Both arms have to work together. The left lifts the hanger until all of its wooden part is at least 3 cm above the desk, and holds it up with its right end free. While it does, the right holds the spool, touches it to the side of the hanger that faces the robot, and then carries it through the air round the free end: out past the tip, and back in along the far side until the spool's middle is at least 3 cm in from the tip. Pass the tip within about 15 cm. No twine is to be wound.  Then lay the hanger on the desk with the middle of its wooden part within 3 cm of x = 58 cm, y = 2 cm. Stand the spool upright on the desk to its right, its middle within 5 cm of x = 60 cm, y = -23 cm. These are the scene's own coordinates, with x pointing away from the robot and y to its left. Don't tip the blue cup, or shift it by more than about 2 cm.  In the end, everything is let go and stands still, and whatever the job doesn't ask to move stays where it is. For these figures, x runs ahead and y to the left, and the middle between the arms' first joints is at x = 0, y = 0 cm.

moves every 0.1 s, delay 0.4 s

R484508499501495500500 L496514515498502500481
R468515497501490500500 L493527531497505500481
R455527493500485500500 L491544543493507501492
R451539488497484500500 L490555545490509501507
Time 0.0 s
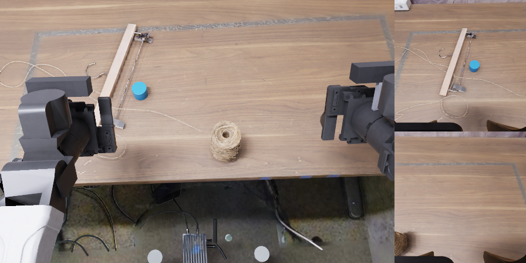C567 R566658323496566575600500505073 L445661318498567574600500503073

R449543488497484500500 L490556547490511500500
R447543487497483499500 L490552550492511500500
R447542487497483499500 L490552552493512500500
R448543487497483499500 L491553552493512500500
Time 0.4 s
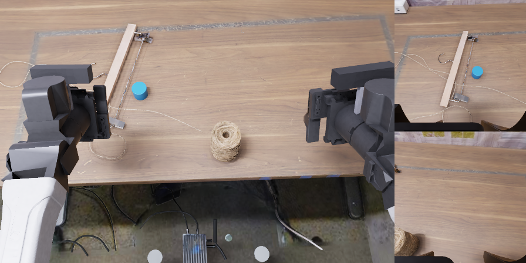C567 R554660324485560578598500519073 L442670331500568573600501499055

R454545488496484498500 L491551546493511500500
R459549488494485497500 L491547542493510500500
R467547488493488496500 L493539534494509499500
R471542488494489496500 L494535527495508499500
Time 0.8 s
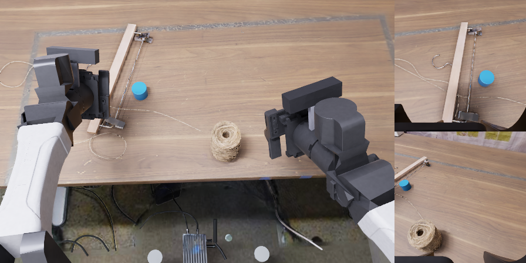C567 R534667322467555577592500539073 L438686349506573568599501490054

R483534489494492496500 L496527513495506499500
R494530491494495496500 L498521503495504499500
R500527492494497496500 L500516497496502499500
R500526492494498496500 L500514497496502498500
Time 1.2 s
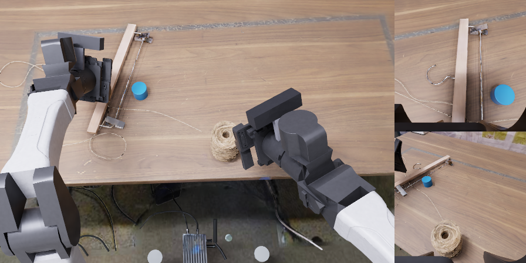C567 R521674320457554572586500551073 L434696363511576564598501482054

R501526492494498496500 L500515496496501498500
R501526492493498496500 L500515496496501498500
R500522494494498497500 L499515496496501499500
R500513496497499499500 L499512496497500499500
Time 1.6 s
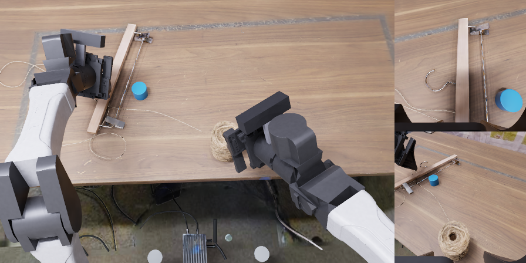C567 R520675320456554571585499553073 L434698364512576564598502479054

R500505497 L500507497
L500502498
R499498500 L500501498
R499497501 L500501498
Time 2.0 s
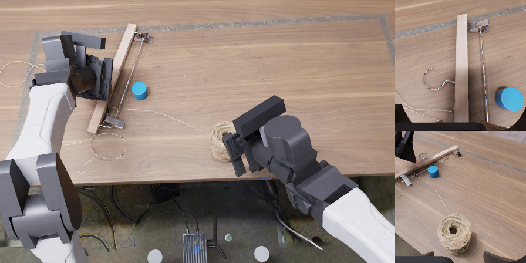C567 R520681318456559568584499554073 L434701364514578561598500478054

R500498501
R500498501 L500501498
R500498500
L500501499
L500501499
hold
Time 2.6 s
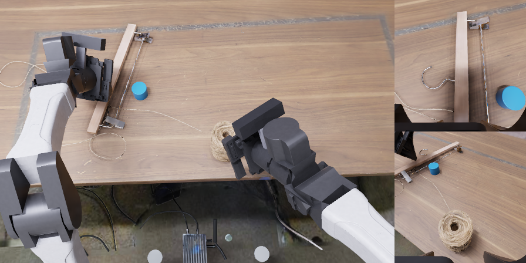C567 R520681318456560567584500555073 L434701364514578561598499478054

hold
R498508500 L503507511
R496518501 L506512523
R494527502 L507518529
R494534503497501498500 L507518529500500500500
R492533509496502497500 L507514521
R491528514496502498500 L507509516
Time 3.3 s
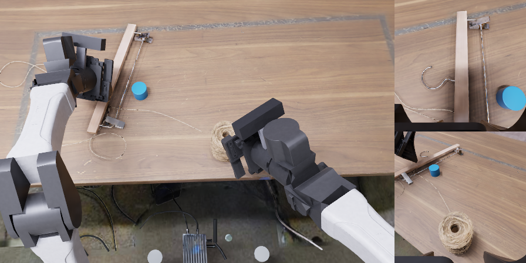C567 R519682318455557569583499555073 L434703365514578561598499478054

R489519522498502498500 L508503512503500501500
R487510527 L507501511503500501500
R486500530 L507502508
R487494529503502501500 L507502507
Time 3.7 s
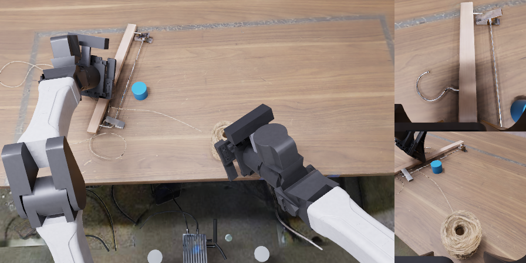C567 R515692320454559567582500557073 L433711370515580558598498479054

R491493522502502501500 L507502507
R495494515 L507501507
R497494512 L507501507
R498494510 L507501507
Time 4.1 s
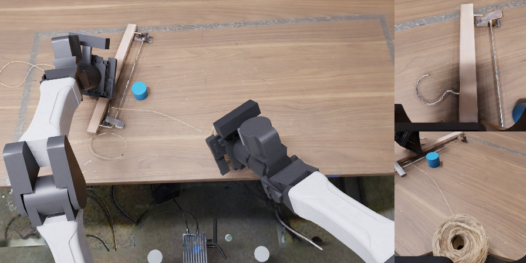C567 R512696325455561565583500556073 L433711371515579560598498478054

R498495510 L505501505
R498495510 L503500503
R499496508 L502500501
R501498505
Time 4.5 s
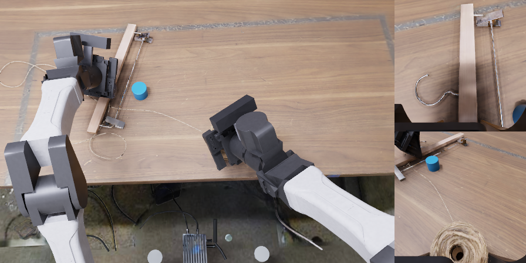C567 R511696326455561566583500556073 L434712372513579560598500479054

R502501502
R501502500
hold
hold
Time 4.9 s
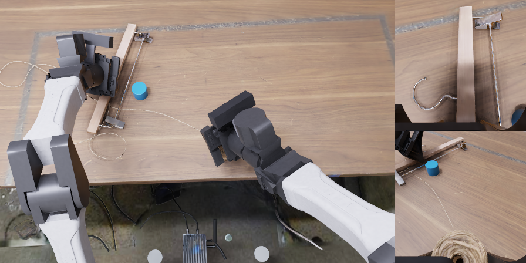C567 R510694329455559567583500556073 L435712373513578561598500479054

hold
hold
R500500500500500500460 L501501500500501500460
R500500500500500500460 L501500500500501500460
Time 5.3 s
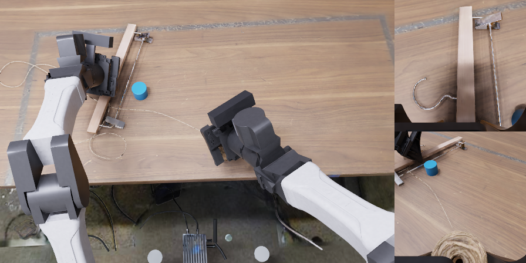C567 R510695329456560567583500555073 L435712373513578561598500479054

R500500500500500500460 L501500499500501499461
R500500500500500500460 L500500499500501500476
R500500500500500500460 L500500499500500500476
L500500499500500500476
R500493500 L500489500502500500490
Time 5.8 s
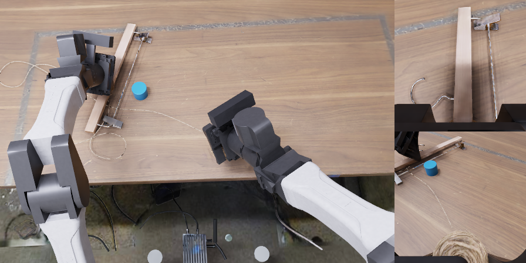C567 R510695329456560567583500555062 L435712373513578561598500479025

R500486500 L500477501505500500490
R500477501 L501464502507501500490
R499470502503500502490 L500452503510501501490
R498466511504501503490 L504445500511504502490
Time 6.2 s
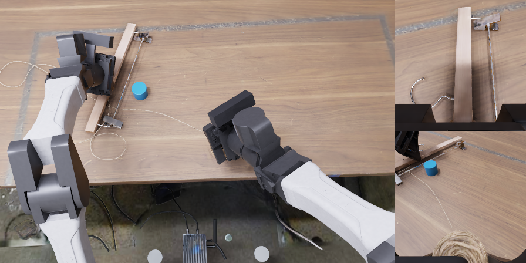C567 R510695329456560567583500555062 L435712373513578561598500479025

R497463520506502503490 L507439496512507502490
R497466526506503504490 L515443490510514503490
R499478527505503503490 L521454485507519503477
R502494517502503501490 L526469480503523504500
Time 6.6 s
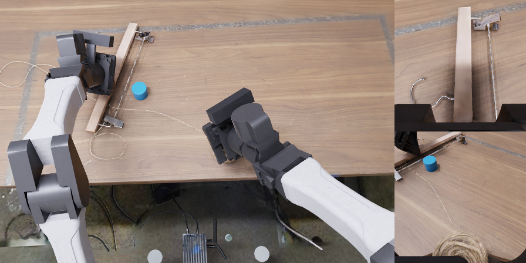C567 R510693328458565564583500555062 L436710373516577562597499477025

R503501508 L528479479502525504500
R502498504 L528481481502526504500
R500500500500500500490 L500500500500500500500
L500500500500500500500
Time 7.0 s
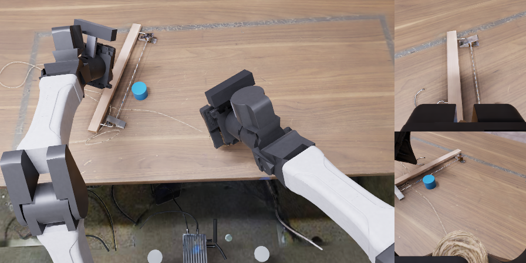C567 R509685335458560568585500553062 L443699371526574563592500461000

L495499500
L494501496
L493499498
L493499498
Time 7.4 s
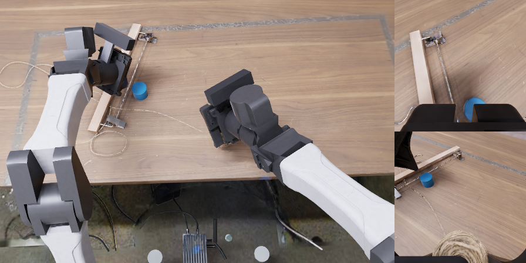C567 R509687335458561567585499553062 L450699368536574557585498448000

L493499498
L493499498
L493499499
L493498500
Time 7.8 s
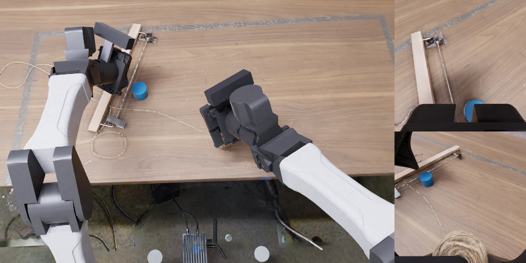C567 R509687335458561567585499553062 L450700368536575556585498448000

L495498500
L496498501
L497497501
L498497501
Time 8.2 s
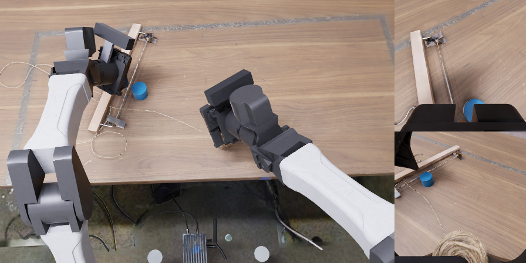C567 R509687335458561567585499553062 L450700367536575555585497448000

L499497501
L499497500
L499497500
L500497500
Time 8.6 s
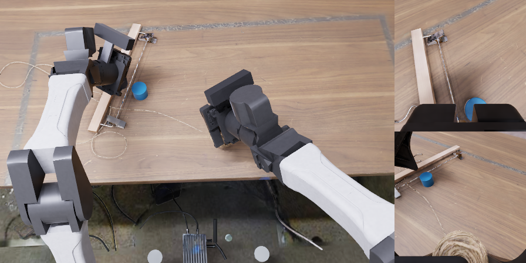C567 R509687335458561567585499553062 L450700367535576555586498449000

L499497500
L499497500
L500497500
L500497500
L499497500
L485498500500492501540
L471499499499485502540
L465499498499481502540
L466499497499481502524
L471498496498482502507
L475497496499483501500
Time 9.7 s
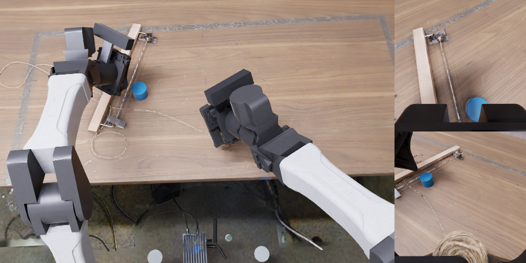C567 R509687335458561567585499553062 L447701367532576556588499452030

L483496497500488501500
L490495497500492500500
L497495497500496500500
L500496498
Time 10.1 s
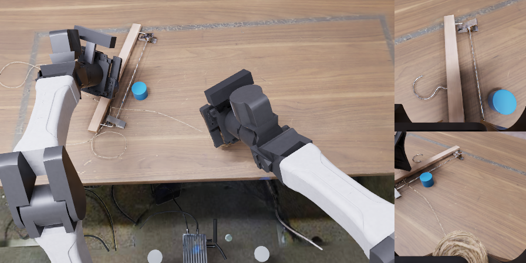C567 R509687335458561567585499553062 L436702367519578559595501468054

L500495498
L501495498
L501496498
L501498498
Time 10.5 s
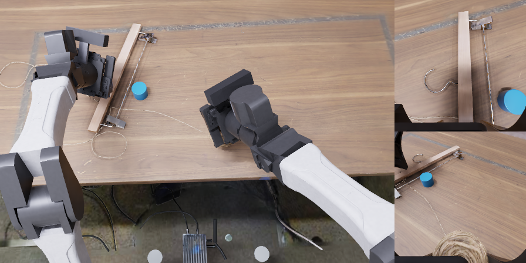C567 R509687335458561567585499553062 L434702366515579559596501473054

hold
L501503499
L501502500
L501501500
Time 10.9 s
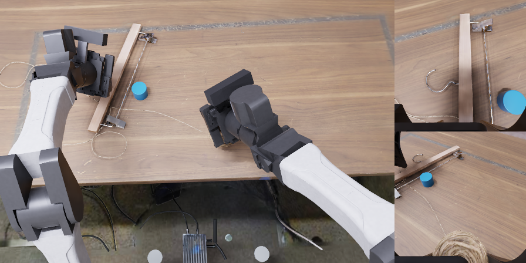C567 R509687335458561567585499553062 L434700366515578560597501475054

hold
L504508510
L508514520
L509521527
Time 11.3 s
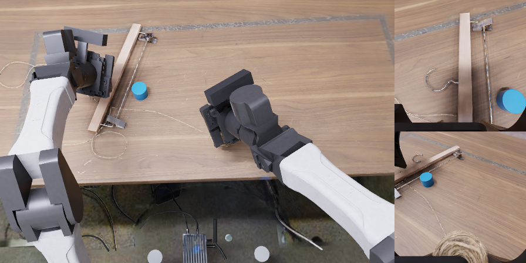C567 R509687335458561567585499553062 L434700366515579560597501475054

L512530530
L512536521
L509535514
L505528509
L503523507
L504521505
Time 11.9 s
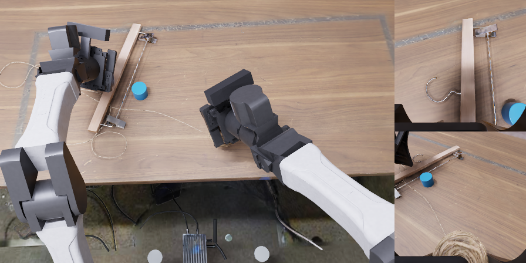C567 R509687335458561567585499553061 L435705372514578561597502476054

L504522502497501499500
L504523501497501499500
L504522501497501499500
L505523499496501499500
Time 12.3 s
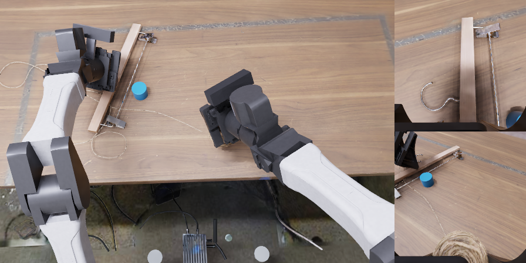C567 R509687335458561567585499553061 L435707374514577563597502476054

L505524498495501499500
L504521499496501499500
L504512500
L500500500500500500500
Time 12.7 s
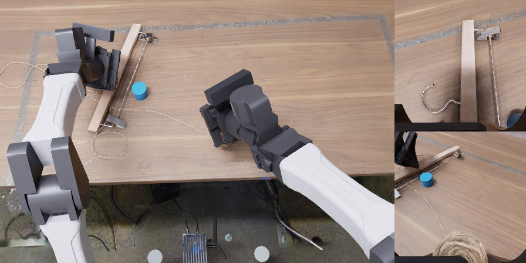C567 R509687335458561567585499553061 L435707375514576563597503476054

hold
hold
hold
hold
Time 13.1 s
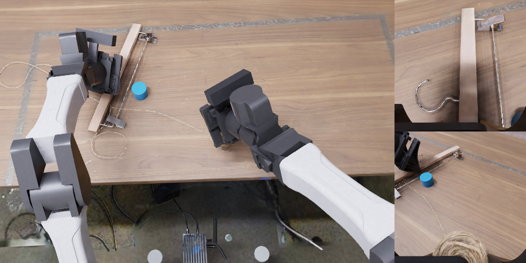C567 R509687335458561567585499553061 L436712374514578561597501476054

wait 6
L501501500
L502502500
L502502500500500500460
L502502500500500500460
L502502500500500500461
L502502500500500500476
L502502500500500500476
L501502500500500500476
L501502499
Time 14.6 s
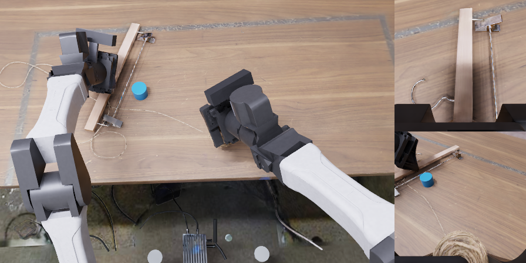C567 R509687335458561567585499553061 L436712374514578561597501476025

L501502499
L501502499
L501502498
L501502498
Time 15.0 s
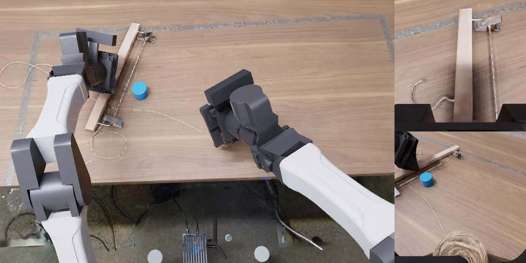C567 R509687335458561567585499553061 L436712375514578561597501476025

L501502498
L500502498
L500502498
L500502498
L500502498
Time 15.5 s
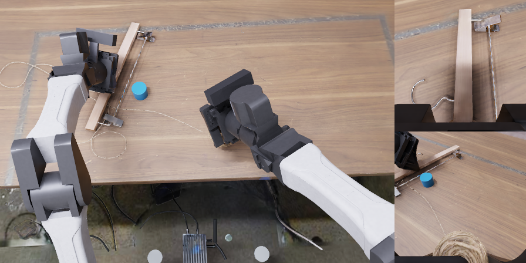C567 R509687335458561567585499553061 L436712375514578562597501476025

L500502498
L500502498
L500502498
R500498500 L500489499502500500490
R500494500 L500476501504500500490
R500491500 L500462502507500501490
R500488500 L500447505510500501490
R499487502 L501436506512502501490
R499487503 L501425509515503501490
R499491503501500501490 L507424506516508501490
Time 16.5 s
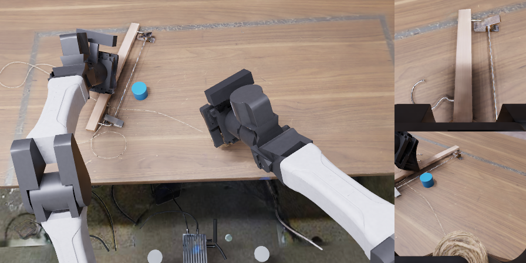C567 R509686335458561567585499553061 L436712374514578562597501476025

R500495503 L514430500515514500490
R500498502 L523442494511520500490
R500499502 L529452492509524500490
R500499502 L531458493508527500490
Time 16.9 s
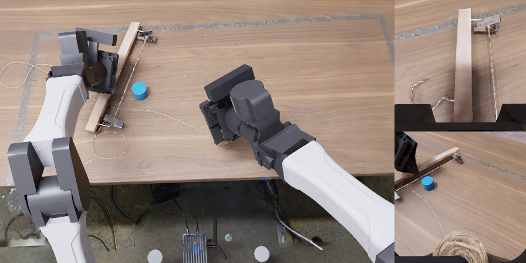C567 R509682336458560568585499553061 L437705373514576563597502476025

R500499502 L532457495508528500490
R500499502 L531454498510528500490
L530449504513528500490
L531446509514528499490
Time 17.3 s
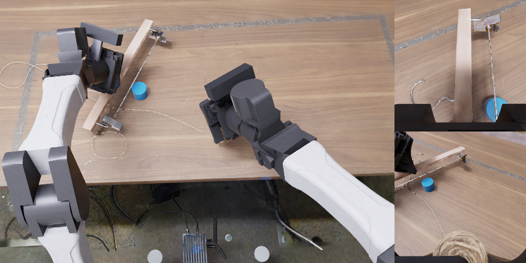C567 R509682336458560568585499553061 L444701367526577558591500458025

L531449510514528499490
R500502500 L531455511513527498490
R500502500 L532466508511527498490
R500502500 L532474506509527498490
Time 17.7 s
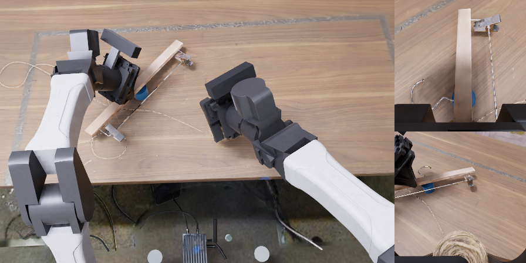C567 R509681336458560568585499553061 L454700360540581543577496436025

R500503499 L532476506508527498490
R500503499 L533474508510526497490
R500503499 L533472510511526496490
R500503499 L528472510511523496490
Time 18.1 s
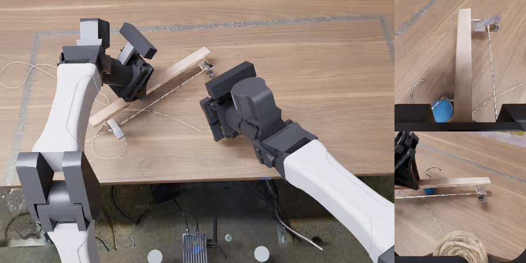C567 R509681337458559569585499553061 L463695357550581531559494419025

R500503500 L524474512512520495490
R500502500 L515476513512513495490
R500502500 L509477514511508495490
R500502500 L505477513510504496490
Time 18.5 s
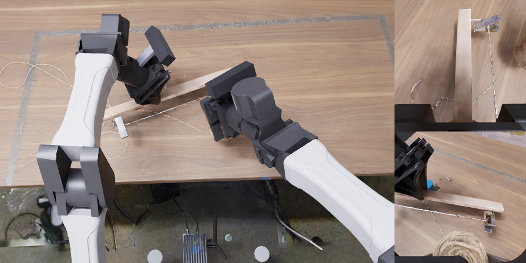C567 R509681337458560568585499553061 L473694354556581514537490408025

R500502500 L504477513510503496490
R500502500 L503478512509502496490
R500502500 L504478512509502496490
R500502500 L503480509508501496490
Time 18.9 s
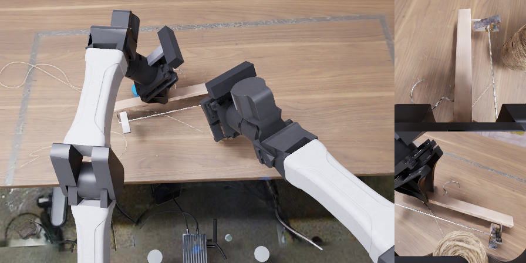C567 R509681336458560568585499553061 L476694354558581510528491404025

L501487506505501497490
L499490503503500498490
R499502500 L499491502
R499502500 L499493501
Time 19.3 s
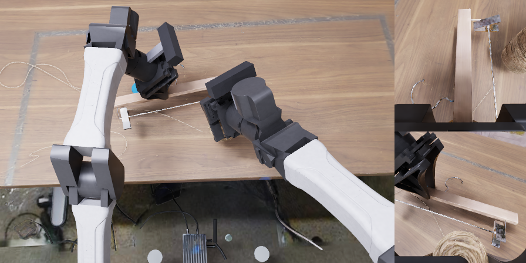C567 R509681337458560568585499553061 L477691356560579513526496404025

R500502500 L499494501
L499495500
L499495500
L499495500
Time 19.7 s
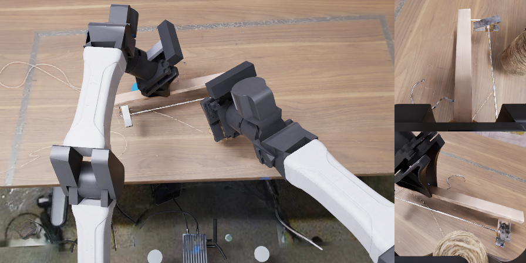C567 R509681337458560568585500553061 L477690357562577514525497403025

L499495500
L499495500
L499495500
L499495500
L499495500
L499496500
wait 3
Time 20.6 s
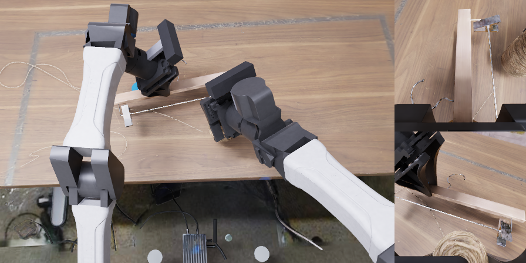C567 R509681337458560568585500553061 L477689357562577514525498403025

hold
R498500507501501500490
R496499514
R495497522
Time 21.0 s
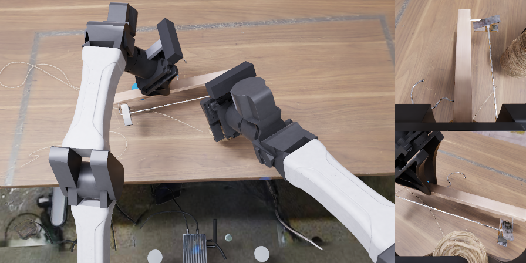C567 R509681337458560568585500553061 L477689357562577515525498403025

R495493526501502501490
R496492523
R496494518501502500490
R498497509
R499497505
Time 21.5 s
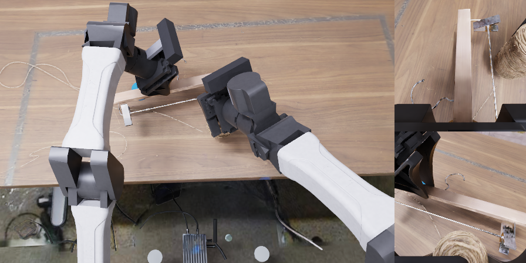C567 R507682342459560569586500552061 L477689357562577515525498403025

R500496503
R500496503
R500496503
R500496503
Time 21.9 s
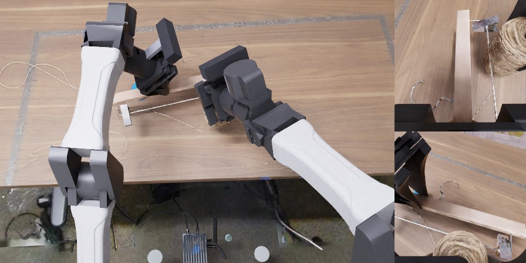C567 R506682346459560569586500551061 L477689357562577515525498403025

R500496502
R500497502
R500497502
R500497502
R500497502
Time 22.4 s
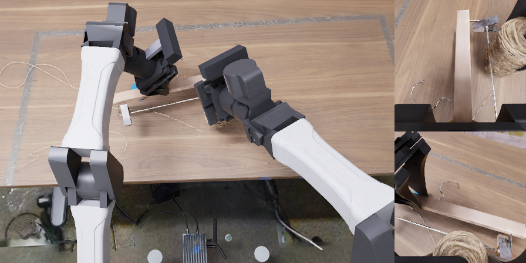C567 R506682346460560569586500551061 L477689357562577515525498403025

R500497501
R500498501
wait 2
R506496488
R512494476
R525493467500502500490
R535491461500503501490
R550493472500507501490
R562498484499511501490
R566505501498514500490
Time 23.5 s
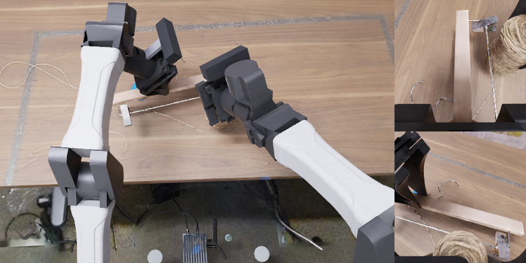C567 R509681343461560570587499550061 L477689357562577515525498403025

R563509510497515500490
R551510522497513500490
R541510533497511500490
R527510549497508500490
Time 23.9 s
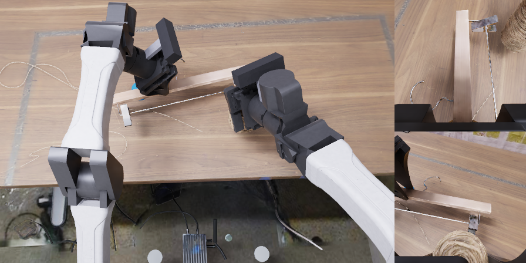C567 R527676342469557576592499538061 L477689357562577515525498403025

R519510556497506500490
R508509558497503500490
R500508558497502500490
R487507557498499501490
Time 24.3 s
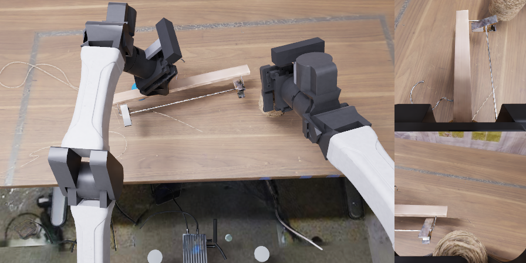C567 R542676355482557580597499523061 L477689357562577515525498403025

R479507555498497501490
R465508545498494501490
R453509537498492501490
R438509519498489501490
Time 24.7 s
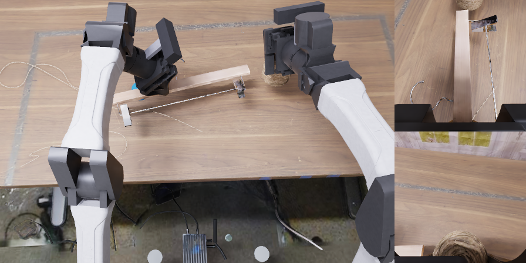C567 R543677378485558580598499519061 L477689357562577515525498403025

R427509505498487501490
R427509490497486500490
R432509484498487500490
R449510483497490500490
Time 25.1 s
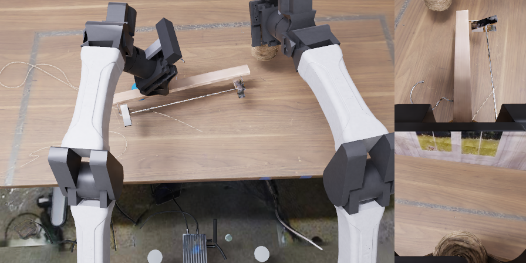C567 R533677394482558580597499523061 L477689357562577515525498403025

R464512486497492500490
R499516497496499500490
R529518506496504500490
R554520512496509500490
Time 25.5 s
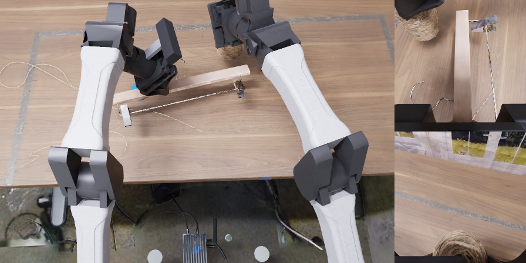C567 R510676390471557577593499536061 L477689357562577515525498403025

R569524512494511499490
R572521500494511499490
R567510493498510501490
R562506480498510501490 L501501500
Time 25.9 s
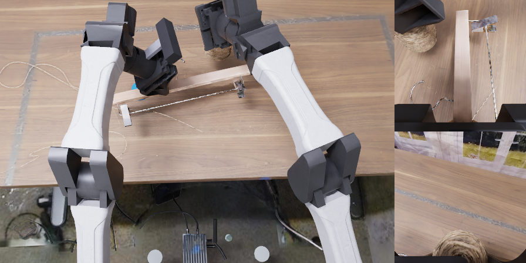C567 R512677392472556578594499535061 L477689357562577515525498403025

R560497475499509501490 L501501501500499500490
R558492475501509501490 L503503503500495500490
R557492476502509501490 L505505505500490500490
R544499478500507501490 L507505504497483501490
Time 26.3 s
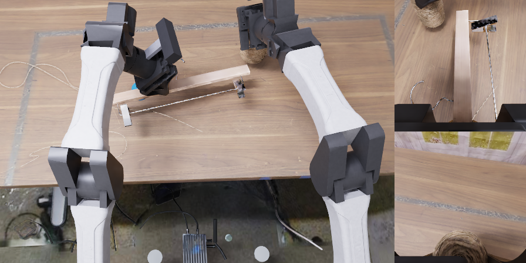C567 R537689395485561578598499520061 L477689357562577515525498403025

R530507480499504501490 L511501504497478501490
R512510484 L514499506497474501490
R501511485 L514500504496472501490
R496506487 L512503504495471501490
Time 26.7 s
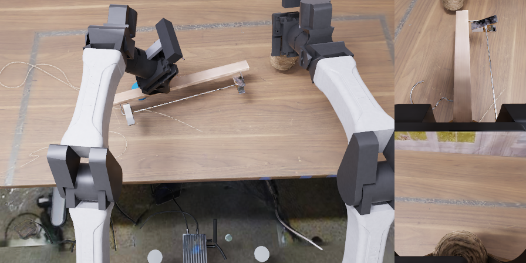C567 R558689391495559581600499508061 L477692361561577521532500405025

R495503489 L509505505494470501490
R495502489 L508508505495473501490
R494502489 L507509507497477501490
R494502488 L506513505497484501490
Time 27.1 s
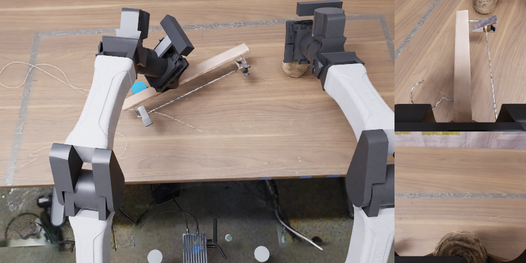C567 R562694390497559580600499505061 L482693365556576534551502414025

R494501488 L506517506498489501490
R495501488498498501490 L506524506498493502490
R495500488498498501490 L507532505497495502490
R495500488498498501490 L507540503495497502490
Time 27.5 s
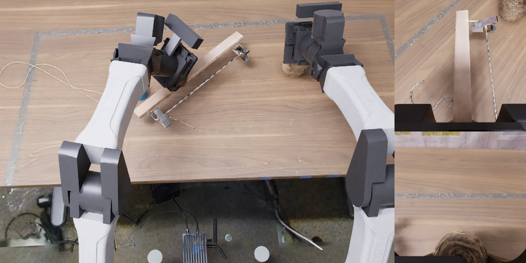C567 R562695390497558581600499505061 L486697368546577545570499428025

R496500490 L507545502494497503490
R497500493 L506543501494498503490
R497500496 L505536502495498503490
R498500497 L505529503497498502490
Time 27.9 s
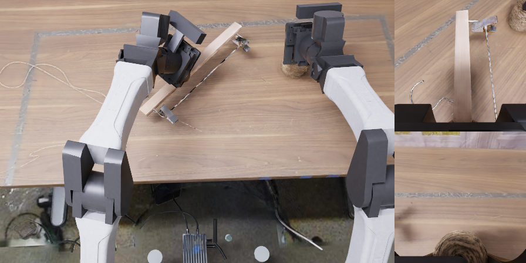C567 R562695389497559581600499505061 L488697372545574549573501431025

R499500498 L505524505498498502490
L505520505
L506520505
L505516505
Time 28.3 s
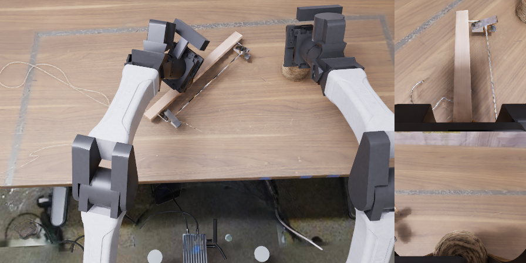C567 R562695388496559580600499505061 L489706371544577546573499432025

L504512505
L504509505
L504509505
L504509505
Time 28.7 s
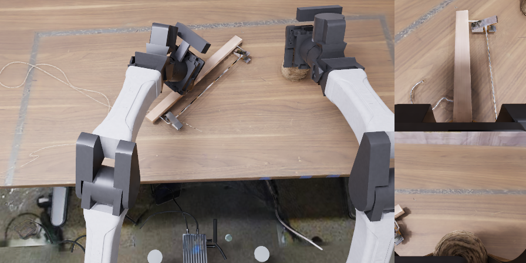C567 R562695387496560580600499506061 L490709371543578545573498432025

L504509505
L503509503
L501507502
L500503502
L498502501
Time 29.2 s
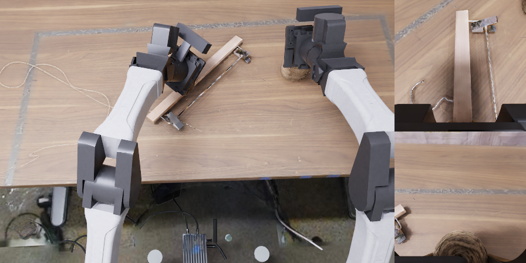C567 R562695387496560580600499506061 L490710372543578546574499432025

L498502500
L499502499
L499502499
L499502499
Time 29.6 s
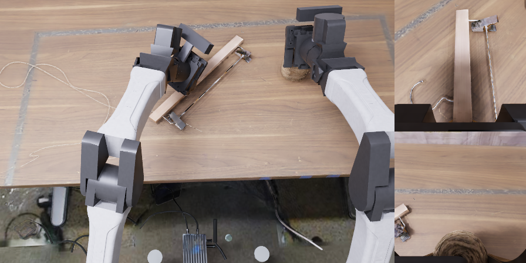C567 R562695387496560580600499506061 L491711373542578546574499433025

L499502499
L499502499
L499502499
L499502499
hold
R500500500500500500514 L499502499500500500530
R500500500500500500513 L499501499500500500530
R500500500500500500513 L499502498499500500528
L500503497499500500507
R500503500 L500502497
R500504500 L500503497
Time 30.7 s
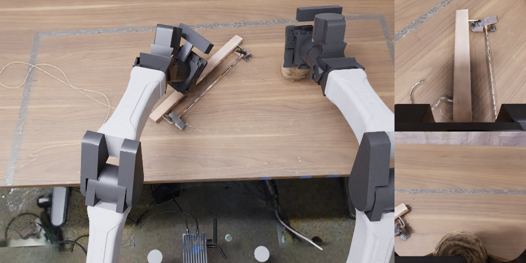C567 R562695387496560580600499506074 L491711374542578547574500433047

R500504500 L500501497
R500504500
R500504500
R500497491 L500488500502500499500
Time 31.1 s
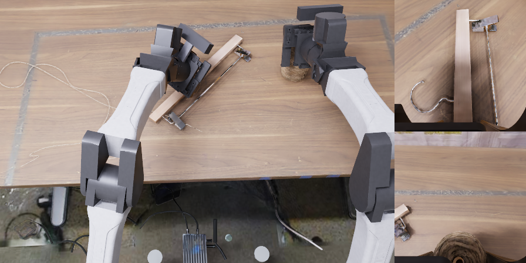C567 R562694387496559581600499506074 L491712373542578546574500433054

R500491482 L501477501504500498500
R501479472 L502461502506500497500
R502465468 L502445504509500496500
R502454466503500500500 L502429505512501495500
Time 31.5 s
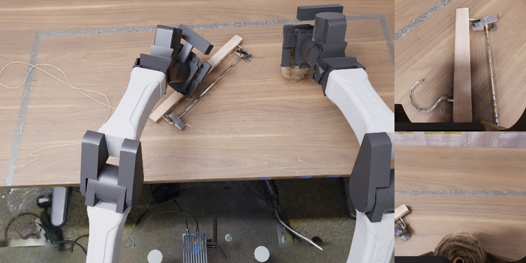C567 R562694387496560580600499506074 L491712373542578547574500433054

R502450465503500500500 L502418505514501495500
R501458469 L502426503513501495500
R501467474 L502439502511501495500
R501485485 L501458501507501496500
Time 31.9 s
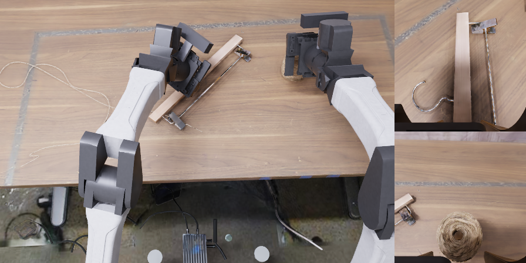C567 R562687376496561579600499506074 L491706374542576550575502434054

R501498493 L501471501505501497500
R500506498 L501477501504501498500
R500507498 L500478501504501498500
R500504499 L500477501504501498500
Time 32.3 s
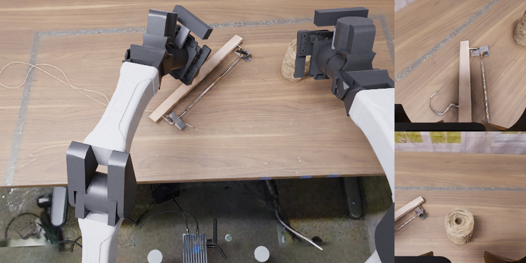C567 R563673367496558581600499506074 L491691375544570556575506434054

R500503500 L500478501504501498500
R500503500 L501478501504501498500
R500502500 L501480501504501498500
R500502501 L501485501
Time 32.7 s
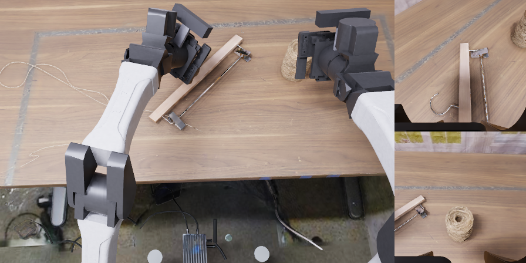C567 R563674366496559580600499506074 L491691375544570556575506434054

L500493501
hold
L500501502
hold
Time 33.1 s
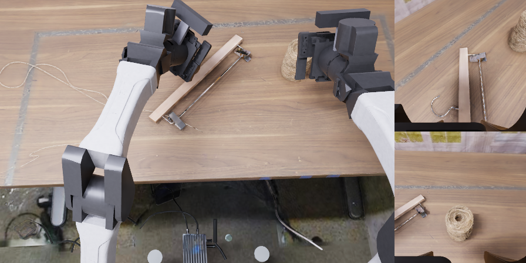C567 R563674366496559580600499506074 L492686374546567558574507433054

L500501502
L500501502
hold
L500502501
L500503501
L500503501
L500503500
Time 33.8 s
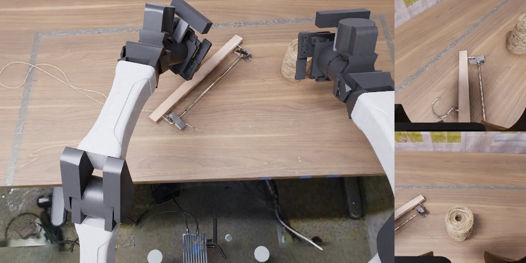C567 R563674366496559580600499506074 L492685374547566558574507433054

L500503500
L500504500
L499504500
L500504500
L500504500
L500504500
L499504500
L499504500
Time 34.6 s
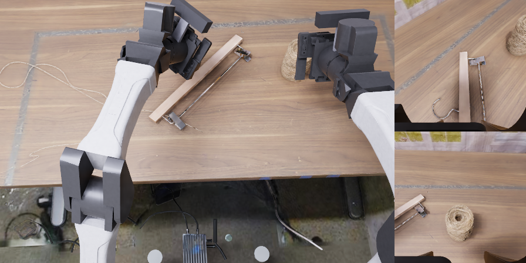C567 R563675366496560580600499506074 L492684375547566559574507433054

L500504500
L500504500
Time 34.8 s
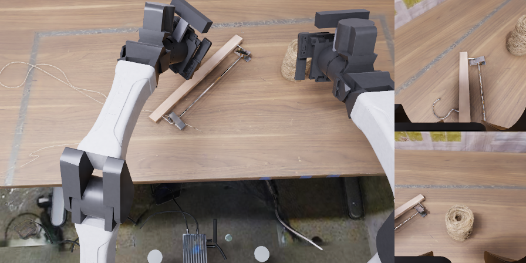C567 R563675366496560580600499506074 L492684375547566559574507433054

done
